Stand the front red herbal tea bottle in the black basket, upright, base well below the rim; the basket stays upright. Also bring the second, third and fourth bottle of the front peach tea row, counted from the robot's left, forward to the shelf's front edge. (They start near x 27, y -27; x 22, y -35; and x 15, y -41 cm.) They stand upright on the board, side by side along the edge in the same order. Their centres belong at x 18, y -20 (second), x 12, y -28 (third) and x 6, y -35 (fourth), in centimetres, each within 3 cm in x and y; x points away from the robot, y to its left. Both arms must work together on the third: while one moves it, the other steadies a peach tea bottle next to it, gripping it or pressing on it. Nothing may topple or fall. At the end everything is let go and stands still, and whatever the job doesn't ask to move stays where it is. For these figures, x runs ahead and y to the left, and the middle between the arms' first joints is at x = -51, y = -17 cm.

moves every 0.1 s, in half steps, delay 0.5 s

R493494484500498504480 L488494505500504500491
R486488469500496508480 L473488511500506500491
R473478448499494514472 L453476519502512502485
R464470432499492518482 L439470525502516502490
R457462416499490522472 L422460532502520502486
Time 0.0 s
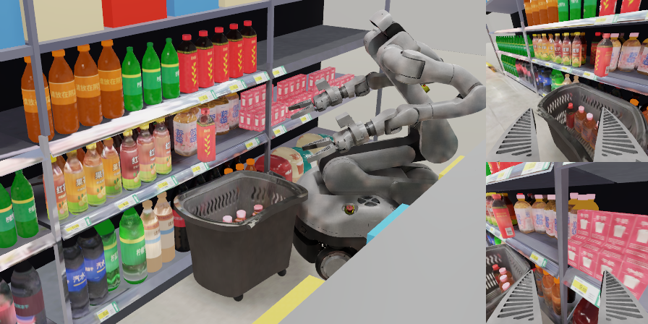C523 R552720918408538496496500600119e713666903 L559718784408538494495503600119e721663790

R451458405497488524482 L410454537502522502491
R445456401497488526492 L402448541500524504486
R441454401499490526500 L398444541500526504490
R429454410499496526500 L398446537500524504485
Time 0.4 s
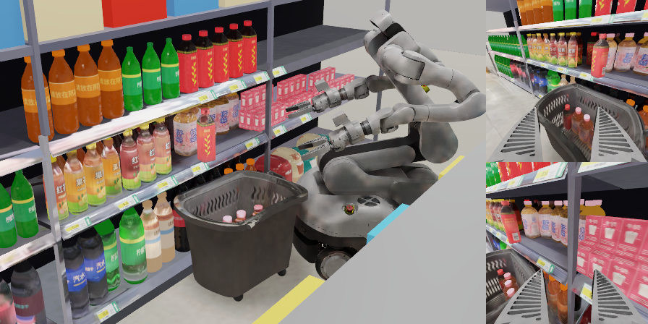C523 R549717910406532493493501600083e712668903 L553716786408539500501502600102e716671787

R418456421499500526500 L398444533500524504490e334554425
R403458437499508526500 L400446533500524504486e338526425
R393458448499514524500 L400448529498524504491
R384460458499518524500 L402450535500522502500
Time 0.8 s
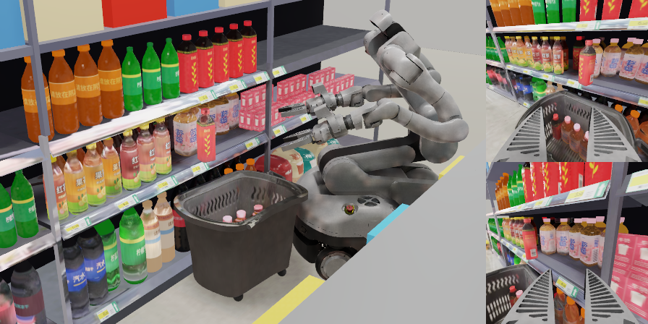C523 R539709890403517485485502599058e706677903 L537710794409540515516501599082e695692776

R382460464499520522500e374568457 L400452533500520502500
R382460464499520522500e366560467 L400454535500516504500e374466455
R380458465501520522500 L402458535500514504500e384458464
R377460471501520518500 L404462531500508502500
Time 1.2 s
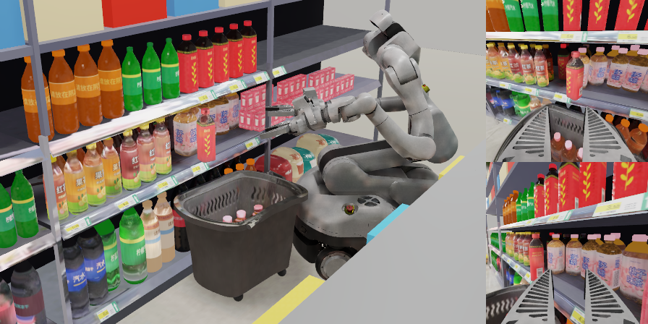C523 R520702874401499488488500599058e689694896 L516700803414539533535500594059e660702761

R377460477499518516500e345522476 L408464535500506502500
R378466493499518514500e344514490 L422470530e418468496
R380468500501518512500 L431474520e438470495
R395472508500516508500 L451480515
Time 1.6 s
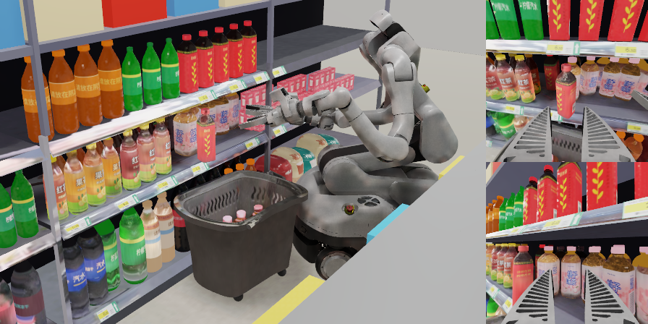C523 R500698869401487502502499600058e668704888 L499695810418539543546499589059e637699754

R409474511500514506500e386480494 L465484510
R435482511500510504500e413486507 L482490507
R452480507502506504500 L490492499
R476488503 L494496496e501490488
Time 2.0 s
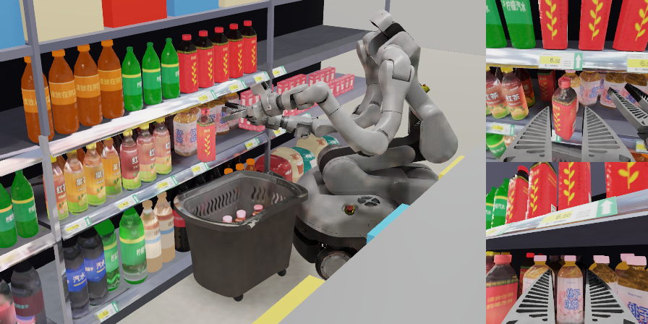C523 R474694866404478517518499598058e637707882 L482691819420539546550500587059e619693753

R492492502 L496498498e503490488
L498498496
hold
hold
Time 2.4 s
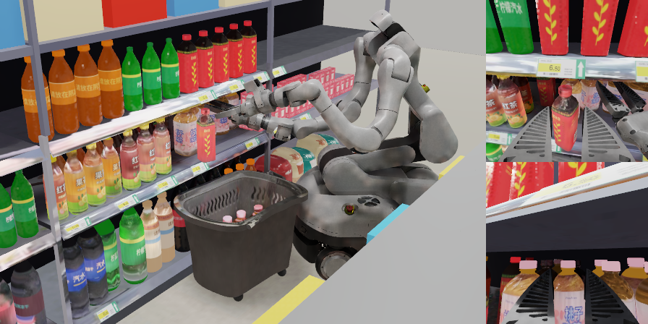C523 R461692868406476524525499597058e619705880 L478689821420538546550500587059e614691753

hold
hold
hold
hold
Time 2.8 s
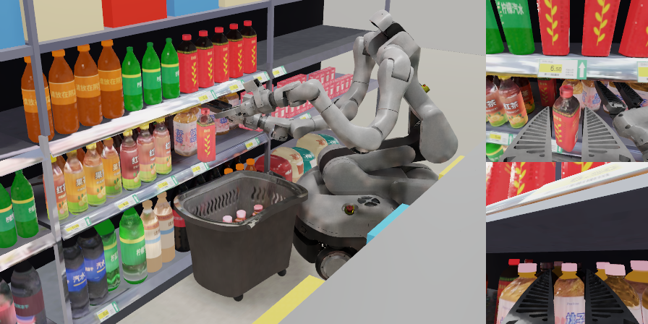C523 R459691868406475524525499597058e616704880 L477689820420538546550500587059e614689752

hold
R484500505500500500496 L483500509500500500495
R468500508 L469500516500502500495
R443498513 L449498523
R429498516 L434496530
R427492516500498500500 L434494532
R431492514 L436492529e451474513
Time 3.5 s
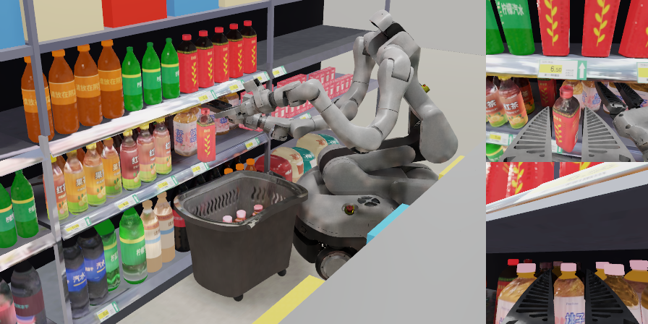C523 R458691869406475525526500597057e614703880 L476689821420538546550500587058e612689752

R449492509 L451492519e464476508
R464492506 L465490510
R480496503500500500493e475488509 L482494505500500502493
R492496500500500500493e487498511 L492496502500500502493
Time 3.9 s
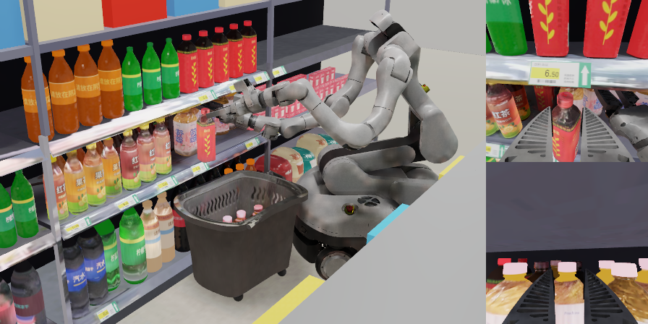C523 R446692873406476525526500597055e604698880 L465690827421539547551500586055e604686755

R496496500502500500460 L498500502500500500460
R496502498502500500460 L498502502498500500460
R511496491502498500460 L508490492498500500464
R525488485502498500460 L519478483500500500464
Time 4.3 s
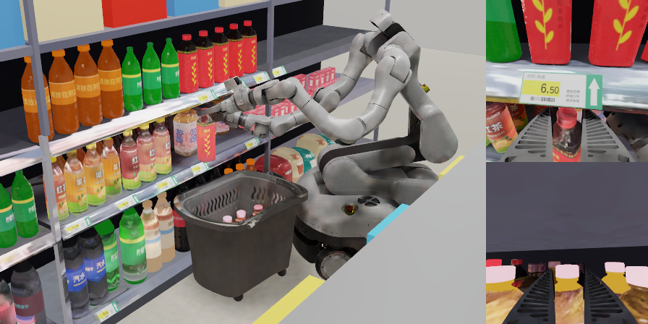C523 R438691875406476525526501597053e595693880 L459690830420538547550500586053e598682757

R550488473502498500460 L536480460500500502464
R566488462 L549494443e555494451
R575490450502496502490 L552508435e563490445
R577490442502492500490 L548506432
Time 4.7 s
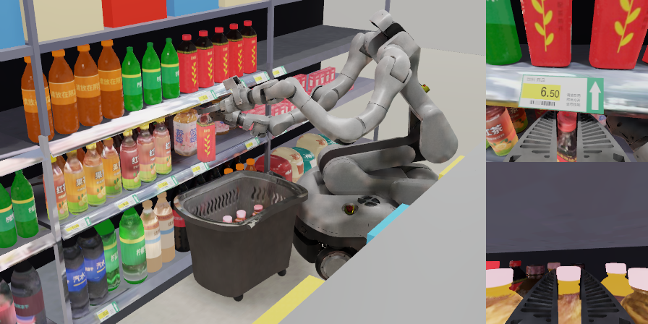C523 R438690876406476526526501597041e595693881 L458689830420538547550500586036e598682756

R574488434502490500490 L539502448
R570492434502492502490 L532506468
R555496443502494502490 L519502487
R543494450 L508500500
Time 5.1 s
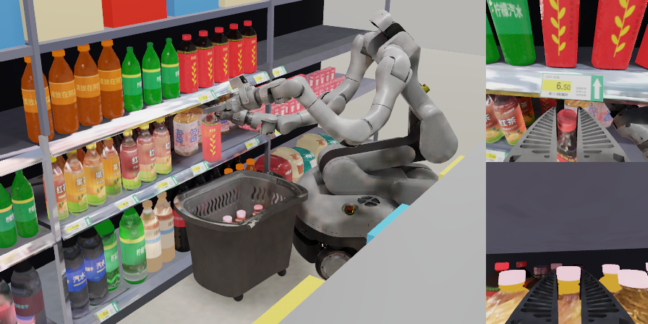C523 R449689870406477525525501597041e606700882 L466686819420538547550500587036e605681749

R528500467502496502490 L504496508
R517506475e508504504 L502494506e502490492
R511508487 L502494506e503488490
R505510490 L500494500
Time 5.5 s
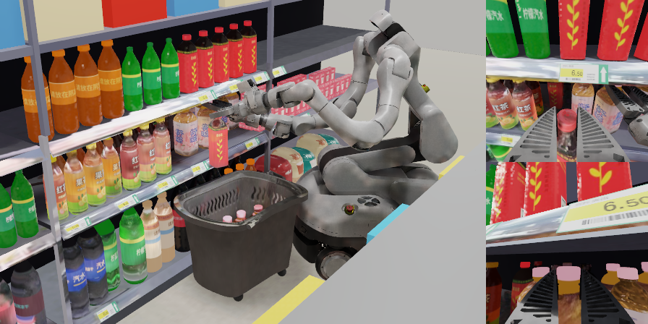C523 R461688860405477521521501598041e616704881 L472687810420538546550500587036e613680744

R502506492 L498494498
R500506492 L500494502
R500506492 L500494502
R502504492 L500494502
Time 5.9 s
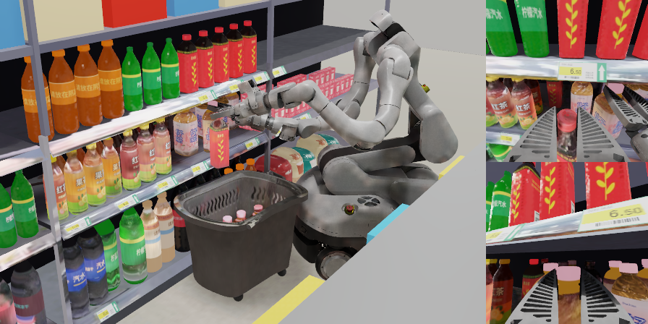C523 R465690855405477519519501598041e620705881 L472687811420538547550500586036e614680743

R502504494 L500494502
R502504494 L500496502
R502506492
R502506492
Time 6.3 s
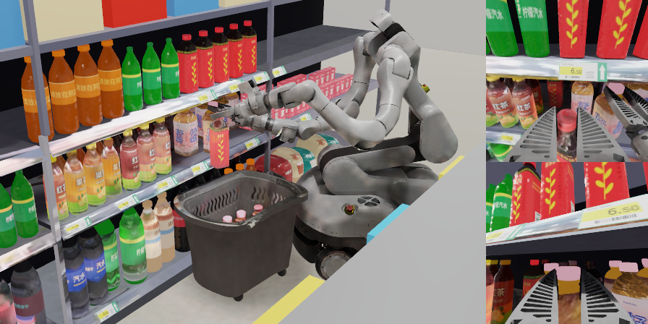C523 R465690855405476519519502598041e619705881 L472687811420538546550500587036e614679742

R502504492
R502504492
R502506492
R502506492
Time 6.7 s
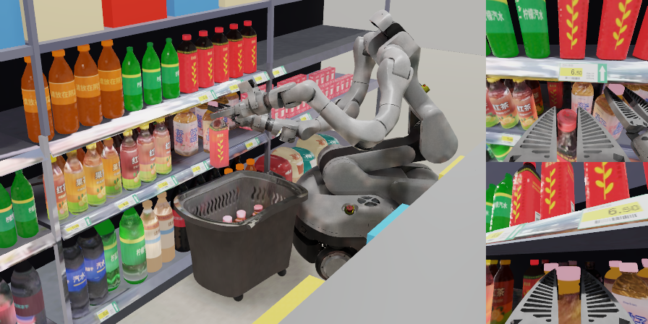C523 R465690855405476519519502598041e619705881 L472687811420538546550500586036e615679742

R502504492
R502504492
R502504492
R502504492
R502504492
R502504494
R502504496
R500504498
R500504498
R502504496502500500515 L508516492500494498508
R502504496502500500515 L517530485500490498500
R502504496502500498514 L529562476500484496500
R502500498500500500505 L540580468500480496500
R516498495 L548598463498474494500
R530498492 L552610457498472492500
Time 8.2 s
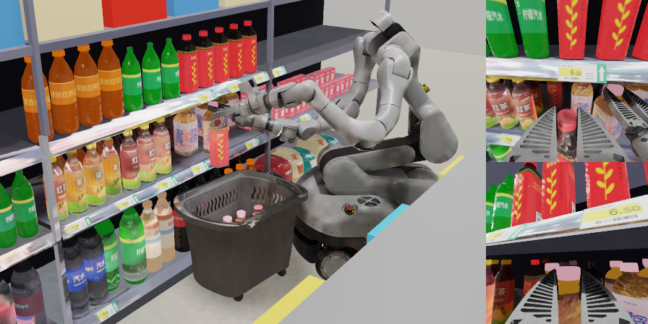C523 R466690854405476519519501598041e619705881 L472686810419537546550501587036e616680743

R549500491 L554618459501470490500
R561502491 L550620459499468488500
R567504514502504500500 L546620466499466482500
R570504536502506502500 L542620468499466478500
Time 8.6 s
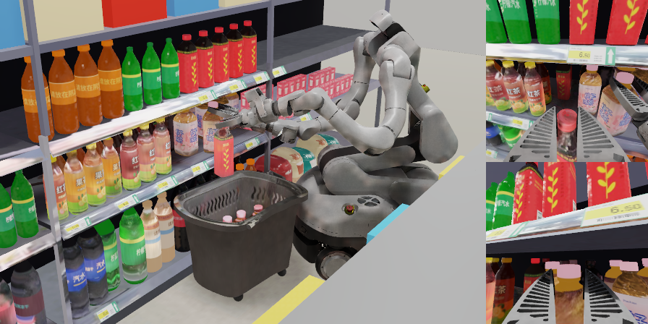C523 R466691854405476519519501598054e620705881 L478697804414538535538500593036e625687745

R561504555504510502500 L535622474501466474500
R552504567504512502500e562506507 L531626476502466472500
R548502573504512502500e562502503 L523626485504466466500
R550504573500510502500 L515622491506466462500
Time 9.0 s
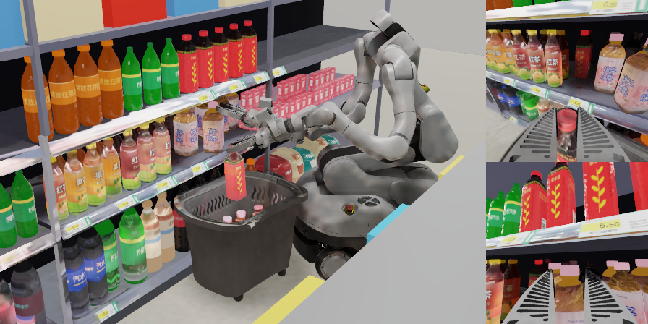C523 R476690852405475519519501598055e628707882 L487719795412545515516500599036e638698753

R546500577502510504500 L506618504510468458500e410518601
R542498580504512504500 L501614512514468457500e399500599
R530496584504512504500e538496504 L495612516512472469500
R517496587502510504500e530494498 L493612524507478478500
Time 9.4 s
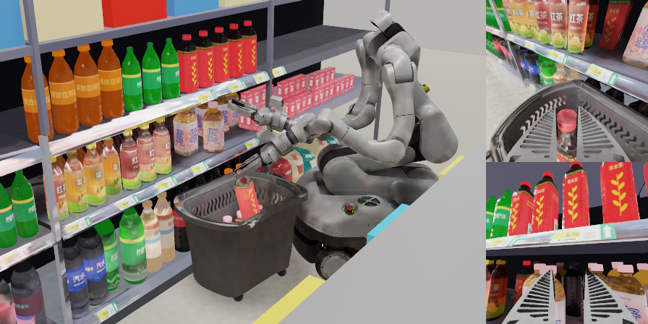C523 R489690865407473526527499596055e641710886 L495747787423563491488499599036e635708770

R500500580500508502500 L498614508498482498500
R484496577502506502500 L498610504491488514500e531512518
R470496564500502502505 L508604496489492513500e537514518
R465492550500502502505 L514590503491492510500
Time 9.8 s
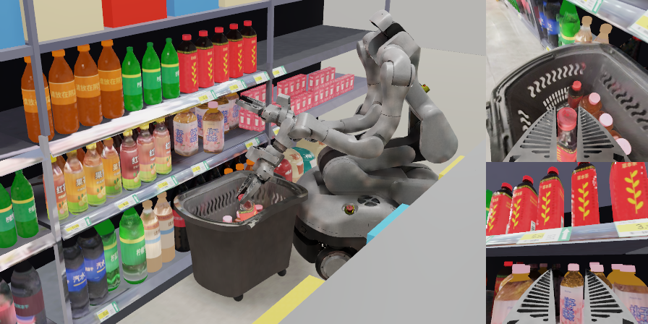C523 R496690879410471531533499594055e648710889 L497769785444581481466499594036e623711785

R470492534e476502497 L508564504496496508500
R475496525e482500495 L510550503
R487496513 L510542501
R496496506 L508536500
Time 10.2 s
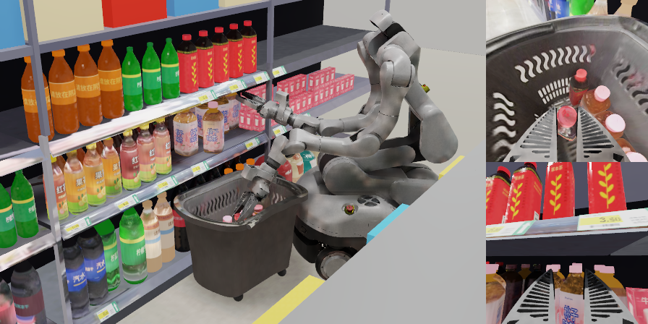C523 R495690895412470536538498592056e650710890 L495791787445579473455499590036e621711791

R498498504 L504520500
R498498504 L502508500
R498498504
L502504500
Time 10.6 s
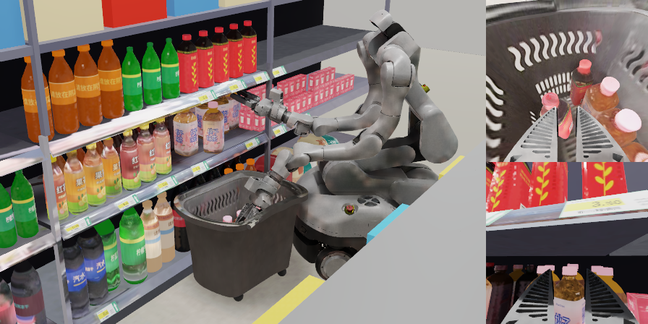C523 R489689901412469536539498592059e646711891 L496803787442576470453499588034e623712793

L502504500
L502504500
hold
hold
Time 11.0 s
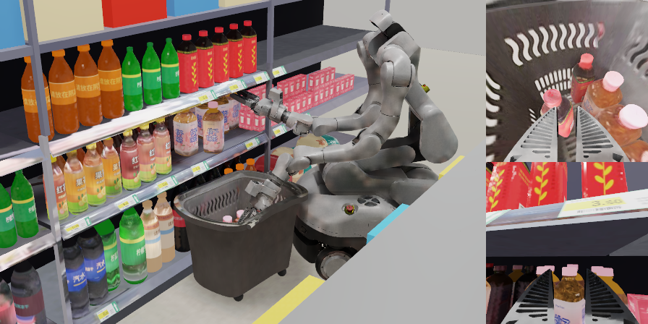C523 R489689901412469536539499592059e646711891 L496805787442576470453499588034e623712793

hold
hold
hold
hold
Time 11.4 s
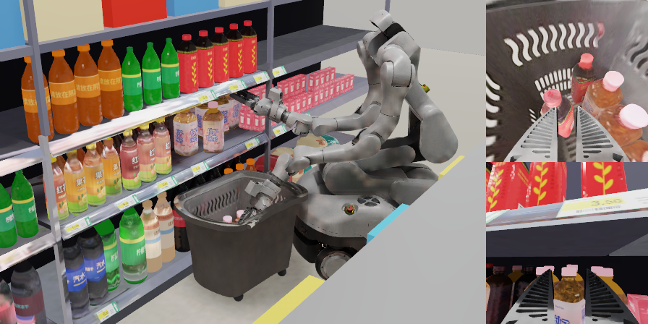C523 R489689902412469537539499592059e646711891 L496805787442576470453499588034e622711792

L506498504500500500514
L508498506
L516496509500498500495
L519494513500498500489
L523492513
L526488509
L524486503500500500526
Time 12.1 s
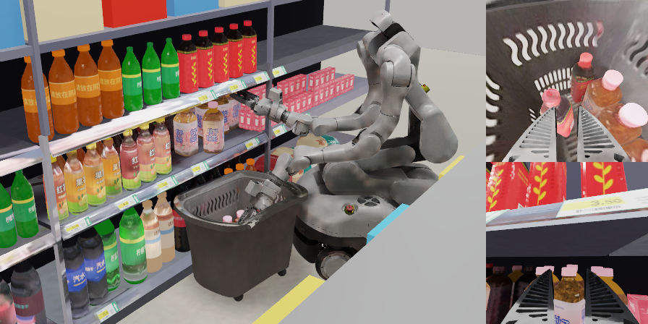C523 R489689902412469537539499592059e646711891 L496805788442576470453500589042e623712793

L522486499500500500526
L518490497500500500517
L514496497502500498506
L510500499
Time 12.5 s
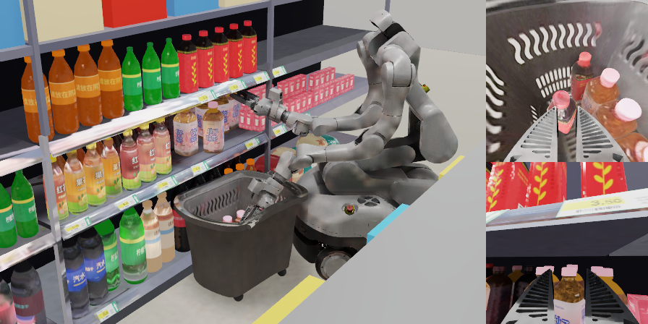C523 R489689902412469537539499592059e646711891 L499803789442576469453500588034e626713794

L506500498
L504502500
L504502500
L504502500
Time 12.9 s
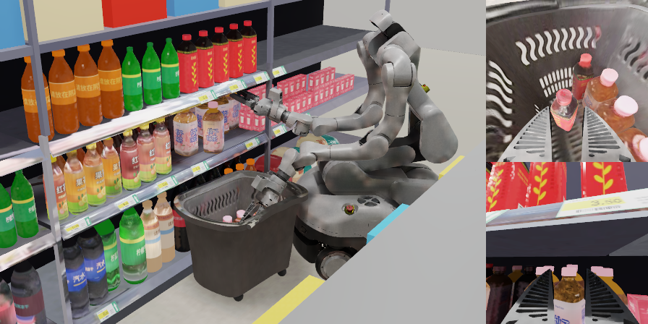C523 R489689902412469537539499592059e646711891 L502800789442576469453500588061e630713794

L504502500
L504502500
L504502500
hold
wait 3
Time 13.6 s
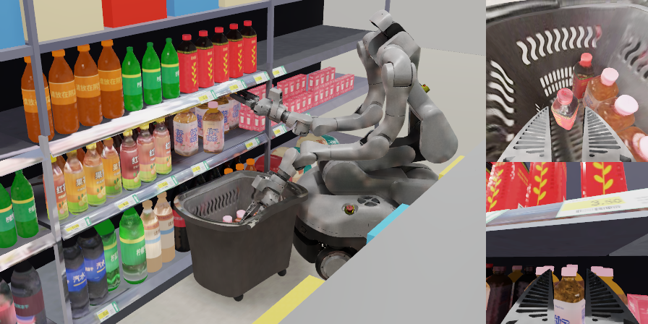C523 R489689902412469537539499592059e646711891 L503800789443576470454500589062e631713793

R486500507500500500496 L486508491500500500496
R469500514 L473516483
R449498523 L453518475500500502495
R436496529500500502500 L445520471
R434494526 L453514473
R439492525 L463506478
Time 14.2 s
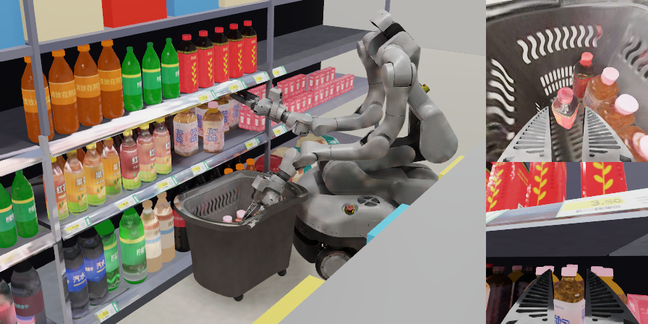C523 R488689902412469537539499592058e644711891 L503802788443577470453500588061e629713793

R455492518 L477500487498500502491
R467492512500498502500 L484496493498500502491
R484496507498498502492 L490498497498500502460
R494496504500500502492 L492498500500500502460
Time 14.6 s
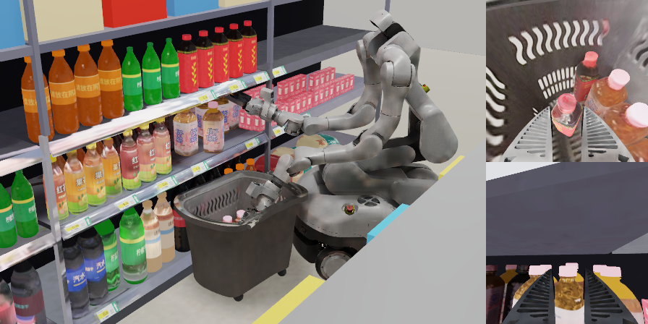C523 R478690907412469537539499592055e636712892 L496806784443577470453500588057e623711791

R498500500500500500460 L494482500500500500465
R498500502500502500460 L496466500500500500465
R510490497500500500461 L501464516500500502465
R525480489502500500461 L512474533
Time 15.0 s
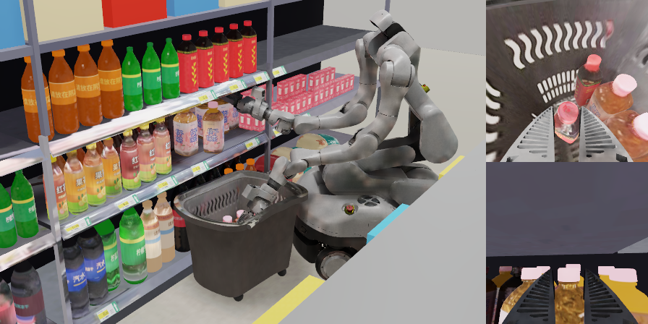C523 R470689911412469536538500592053e628711893 L493807782443576470453500588042e619710790

R554480473502500500461 L512496533
R574482458 L505510520
R588488457 L500514506
R593490455 L496516502
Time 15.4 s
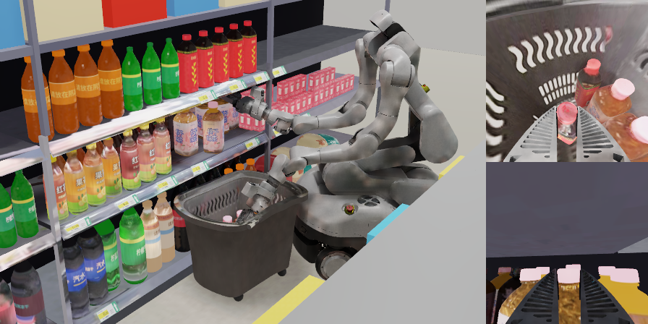C523 R470689911412469537539501592039e628711893 L493804782443576469453500588035e620710790

R580492460 L492516500
R568494468 L488512501
R545500476 L490502501
R529508484 L496502504
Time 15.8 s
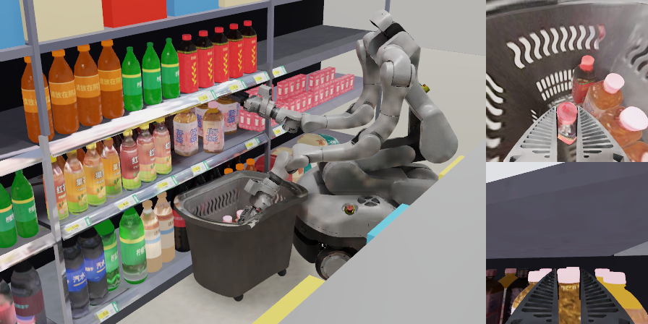C523 R480687906412469537539500592039e638712891 L496804786443577470453500588035e622711792

R517508491 L498502504
R509508490 L498502504
R504506492 L498502504
R500504492 L498502504
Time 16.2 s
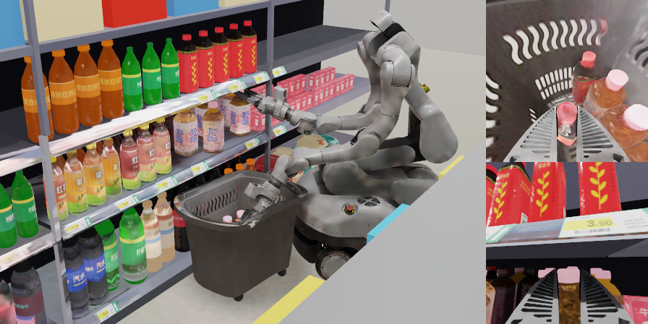C523 R494687899412470537539500592039e650710890 L495807786443576469452500588035e621711792

R500504494 L500502504
R500504494 L500502504
R500504494 L498502504
R500504494 L498502504
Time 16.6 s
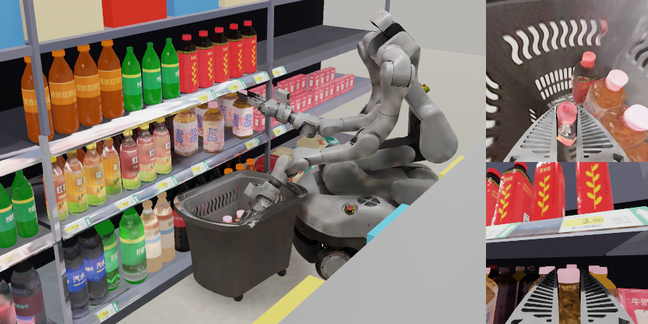C523 R497689898413469537539501592039e652710890 L495807786443576469452500588035e621711792

R500504494 L500502504
R500504494 L500502504
R500504494 L500500504500502500525
R500504494 L500500506500502500525
R500504494 L500500506500502500523
R500504494 L500498504
R500504494 L506478506
R500504494 L512460509
R500504494 L519436513
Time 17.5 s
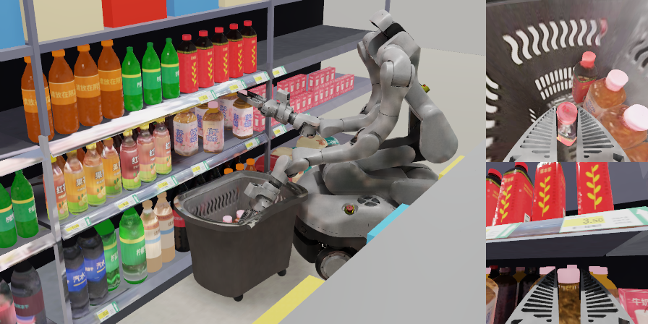C523 R497689898413468537539501592039e652710890 L495807786443576469452500588046e621711792

R500504494 L525418517500502502500
R500504494 L523396519498506508500
R500504494 L523382517495510512500
R500504494 L523376517493514514500
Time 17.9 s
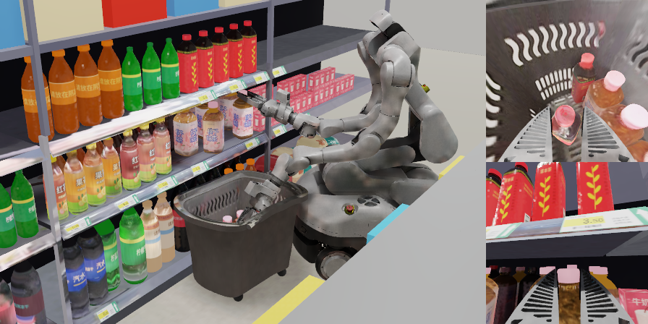C523 R497689898413468537539501592039e652710890 L496804787443576469453500588058e623712792

R500504494 L521374517493516514500
R500504494 L518378531495520518500e558504499
R500504494 L514378543497524524500e561500489
R500504494 L513388563500528528500
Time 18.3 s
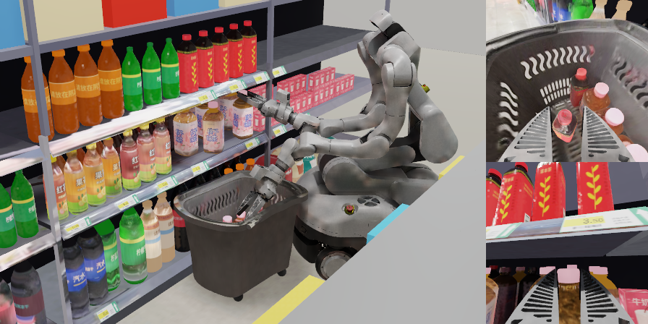C523 R497689898413468537539501592039e652710890 L500785789439573470455499589058e632714793

R500504494 L508392569500532530500
R500504494 L504400576500534534500
R500504494 L501404586502536536500
R500504494 L503408588502538538500
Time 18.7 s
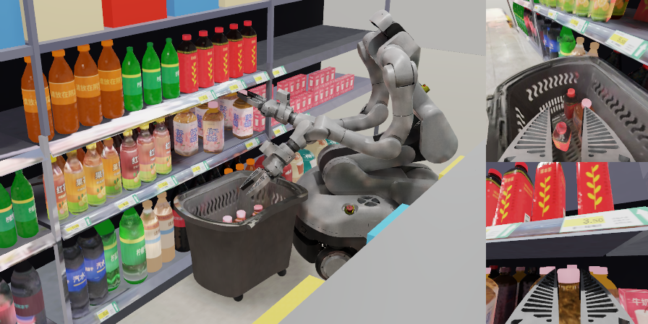C523 R497689898413468537539501592039e652710890 L503759795427564476467498595058e643714791

R500504494 L501408590502538538500
R500504494 L501410594502538538500
R500504494 L499410592500538538500
R500504494 L497414594502538538500
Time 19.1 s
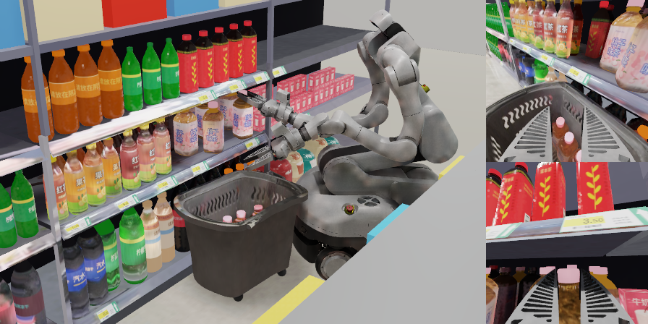C523 R497689898413468537539501592039e652710890 L503737811411545497492491599058e654712780

R500504494 L493412596502538538500
R500504494 L481412597504536538500
R500504494 L473414601506532538500e423516520
R500504494 L451432599508526534500e403524547
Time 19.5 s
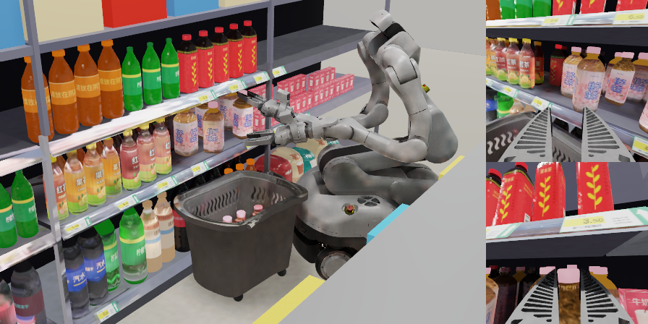C523 R497689898413468537539501592039e652710890 L504717831405519523522490597058e658707768

R500504494 L432446600510520529500
R500504494 L413460593507512518500
R500504494 L403468589505506512500
R500504494 L410474573504502508500
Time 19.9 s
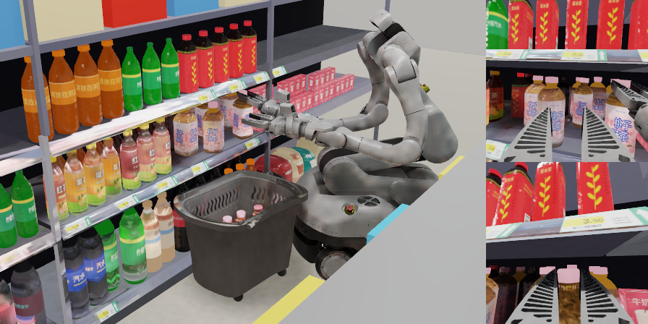C523 R497689898413468537539501592039e652710890 L502701852413494549549496587058e649706765

R500504494 L421478562502500506500
R500504494 L441484545
R500504494 L458486534
R500504494 L479488519
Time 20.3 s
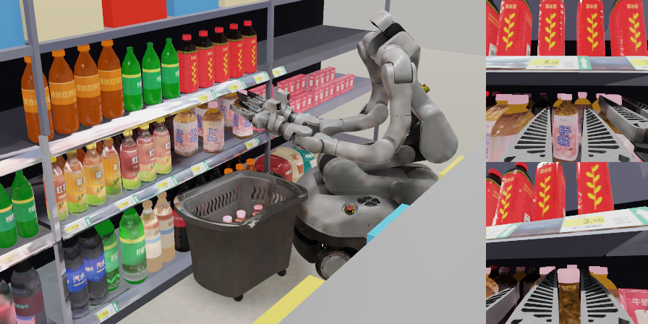C523 R497689898413468537539501592039e652710890 L489694872422479558560499580058e629709776

R500504494 L494490508
R500504494 L500494504
R500504494 L500496504
R500504494 L500496504
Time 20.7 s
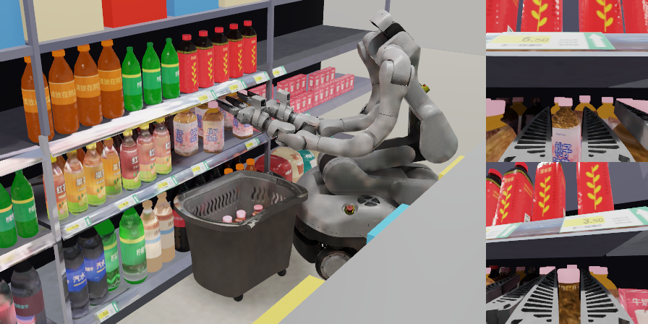C523 R497689898413468537539501592039e652710890 L475693882422476558560500580058e613707786

R500504494 L500496504
R500504494 L500496504
R500504494 L500496504
R500504494 L500496502
R500504494
R500504494
R500504494
R500504494 L487498511500502500496
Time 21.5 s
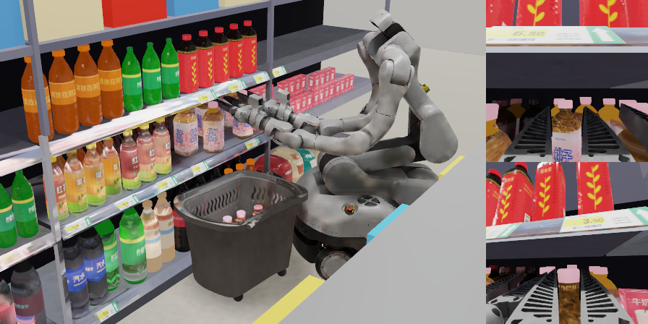C523 R497689898413468537539501592039e652710890 L473691884422476558560500580058e610706789

R500504494 L473498521
R500504494 L454496532
R500504494 L442494541
R500504494 L442490543
R500504494 L446486541
R500504494 L460488532
R500504494 L475490525
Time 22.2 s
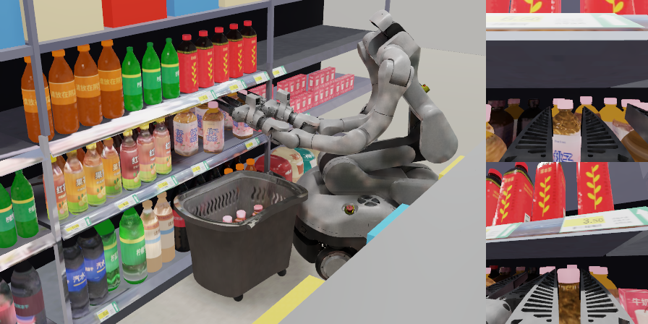C523 R497689898413468537539501592039e652710890 L470692886423476559560500580055e606704791

R500504494 L487494513500500502493
R500504494 L496496508500500502493
R500504494 L498498504500500500460
R500504494 L498500502500500500460
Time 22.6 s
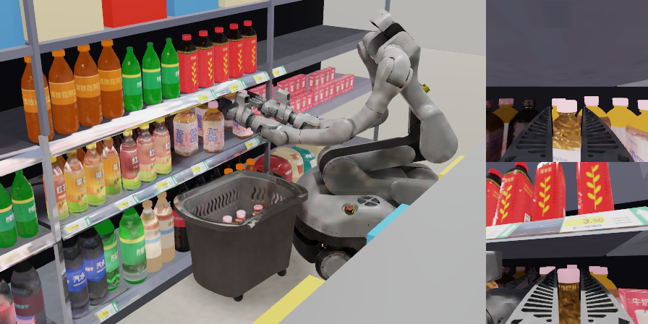C523 R497689898413468537539501592039e652710890 L458692894423476558560500580055e594697799

R500504494 L512492493500500500461
R500504494 L525484483500500500461
R500504494 L550484463500500500461
R500504494 L567488448
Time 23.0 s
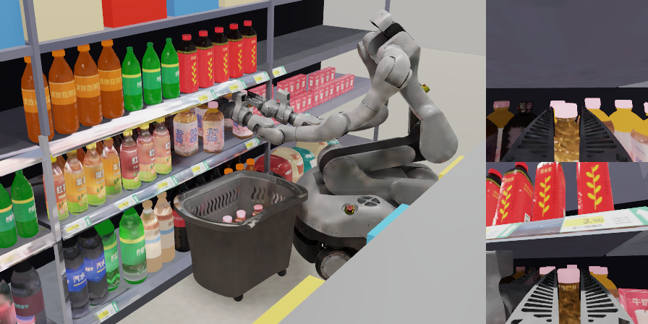C523 R497689898413468537539501592039e652710890 L456691896423475558560501580043e591694802

R500504494 L577492438
R500504494 L582492434
R500504494 L573494442
R500504494 L565500451
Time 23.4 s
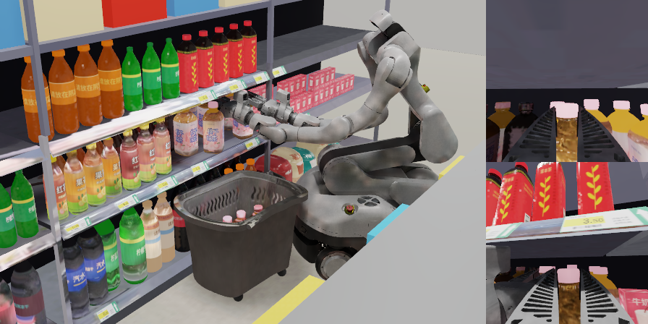C523 R497689898413468537539501592039e652710890 L459689894423476559560501580039e595697798

R500504494 L544506470
R500504494 L527510481
R500504494 L515512491
R500504494 L508506494
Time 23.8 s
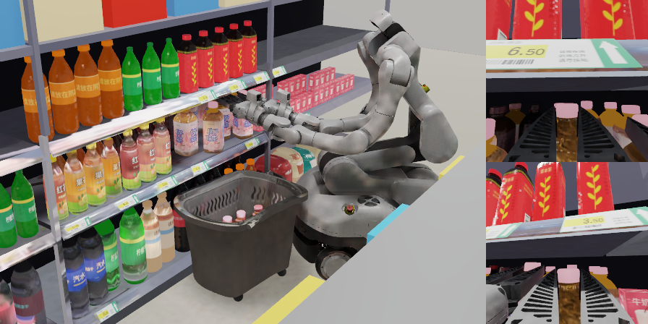C523 R497689898413468537539501592039e652710890 L473687883423476559560501580039e611706787

R500504494 L504506498
R500504496 L502504500
R500504496 L502504502
R500504494 L502504502
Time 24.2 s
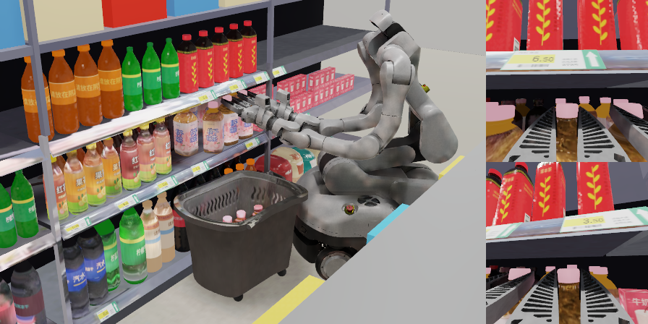C523 R497689898413468537539501592039e652710890 L481691878422477559560501580039e619708782

R500504494 L502504500
R500504494 L502504500
R500504494 L502504500
R500504494
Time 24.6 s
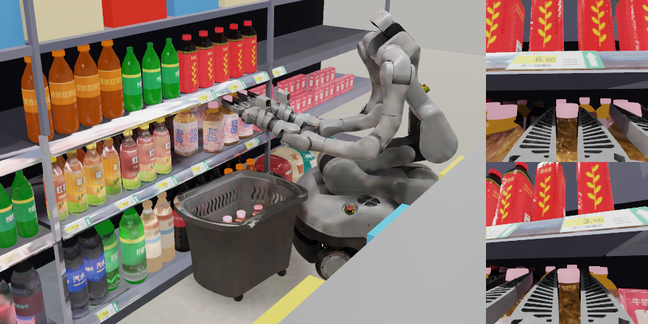C523 R497689898413468537539501592039e652710890 L481691877423475558560501580039e619709782

R500504496
R500504494
R500504494
R500504496
R500504494500500500517 L502502500500500500518
R502504494500500500517 L502502500500500500518
R502504494500500498516 L502502500500500500517
R504498494500500500505 L502500498
R521498487500498498500 L515498487
R537500482 L527496477
R562502473500494494500 L546496462
R578504466499490490500e596470497 L559500453498500498500
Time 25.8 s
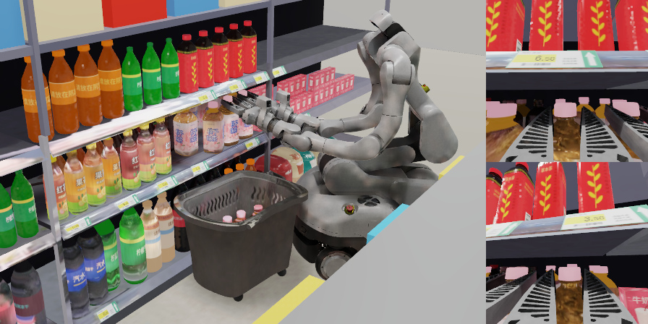C523 R497690898413468537539500592052e652710890 L482691877423475559560501580053e620709782

R586512467497480482500e623460519 L565502443496500494500
R592520469495472478500 L569500438494500492500
R581524476495468478500 L565500443492500492500
R567524480497468478500 L557502449493502490500
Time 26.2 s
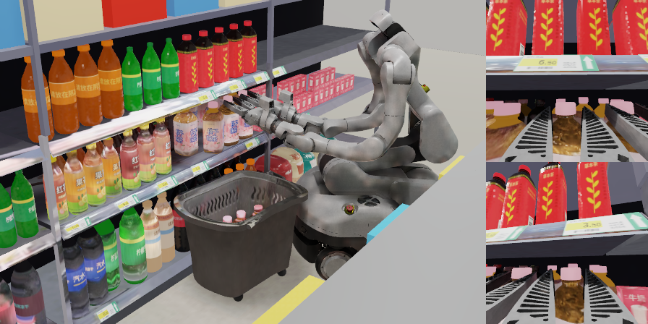C523 R503689894411470535537501593055e660708891 L487691873423475558560501580054e626709777

R549518489499476484505 L542502460494502492505
R536514494499484488505 L531502476496500496505e539488478
R518510497500492492500 L517500489e522496495
R506506500 L506498498
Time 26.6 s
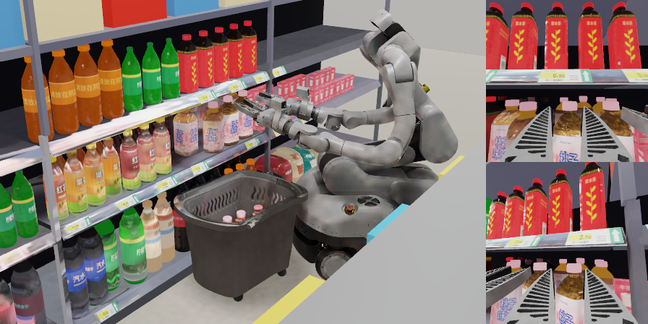C523 R517690888404480522522500598055e679702896 L498690862422480559560500580054e638708768

R502502502
L500494500
L500494500
L498496498
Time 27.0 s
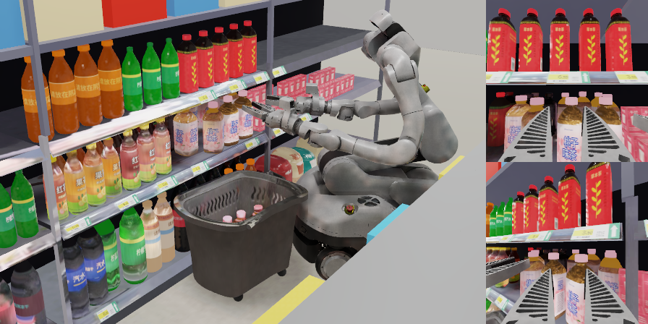C523 R526693885401490507507500600058e692695905 L505690854421485560560500580058e647704761

L498496498
L498496498
L498496498
L498496498
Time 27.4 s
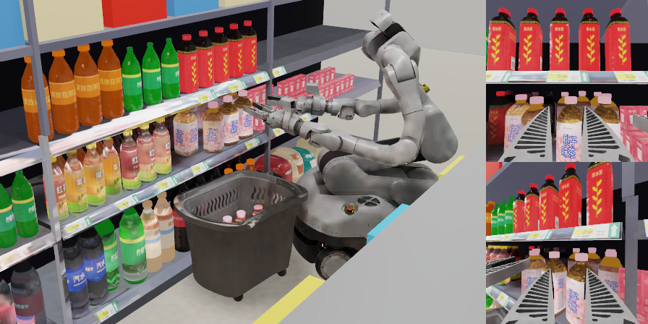C523 R526693885401491506506500600058e693694905 L506691854421485560560500580058e648704761

L498496500
L500496500
hold
L500496500
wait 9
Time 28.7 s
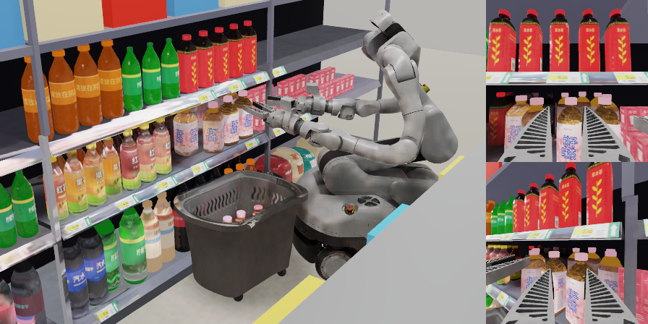C523 R526693885401491506506500600058e693694906 L506690854421485560560500580058e648704761

hold
hold
hold
hold
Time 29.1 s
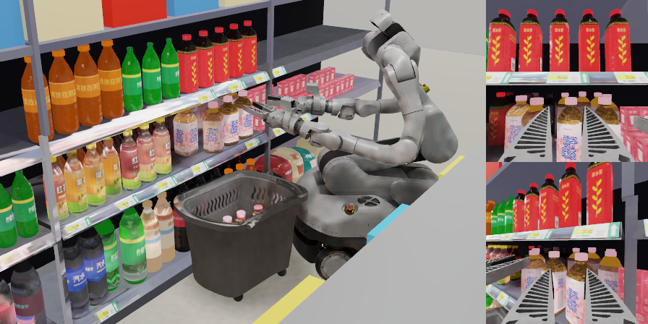C523 R526693885401491506506500600058e693694906 L506690854421485559560500580058e648704761

hold
hold
hold
hold
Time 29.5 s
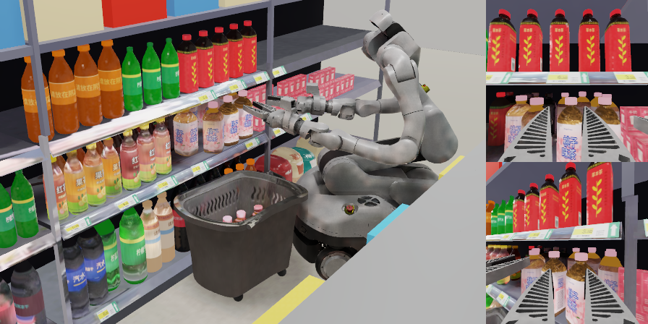C523 R526693885401491506506500600058e693694906 L506690854421485559560500580058e648704761

done
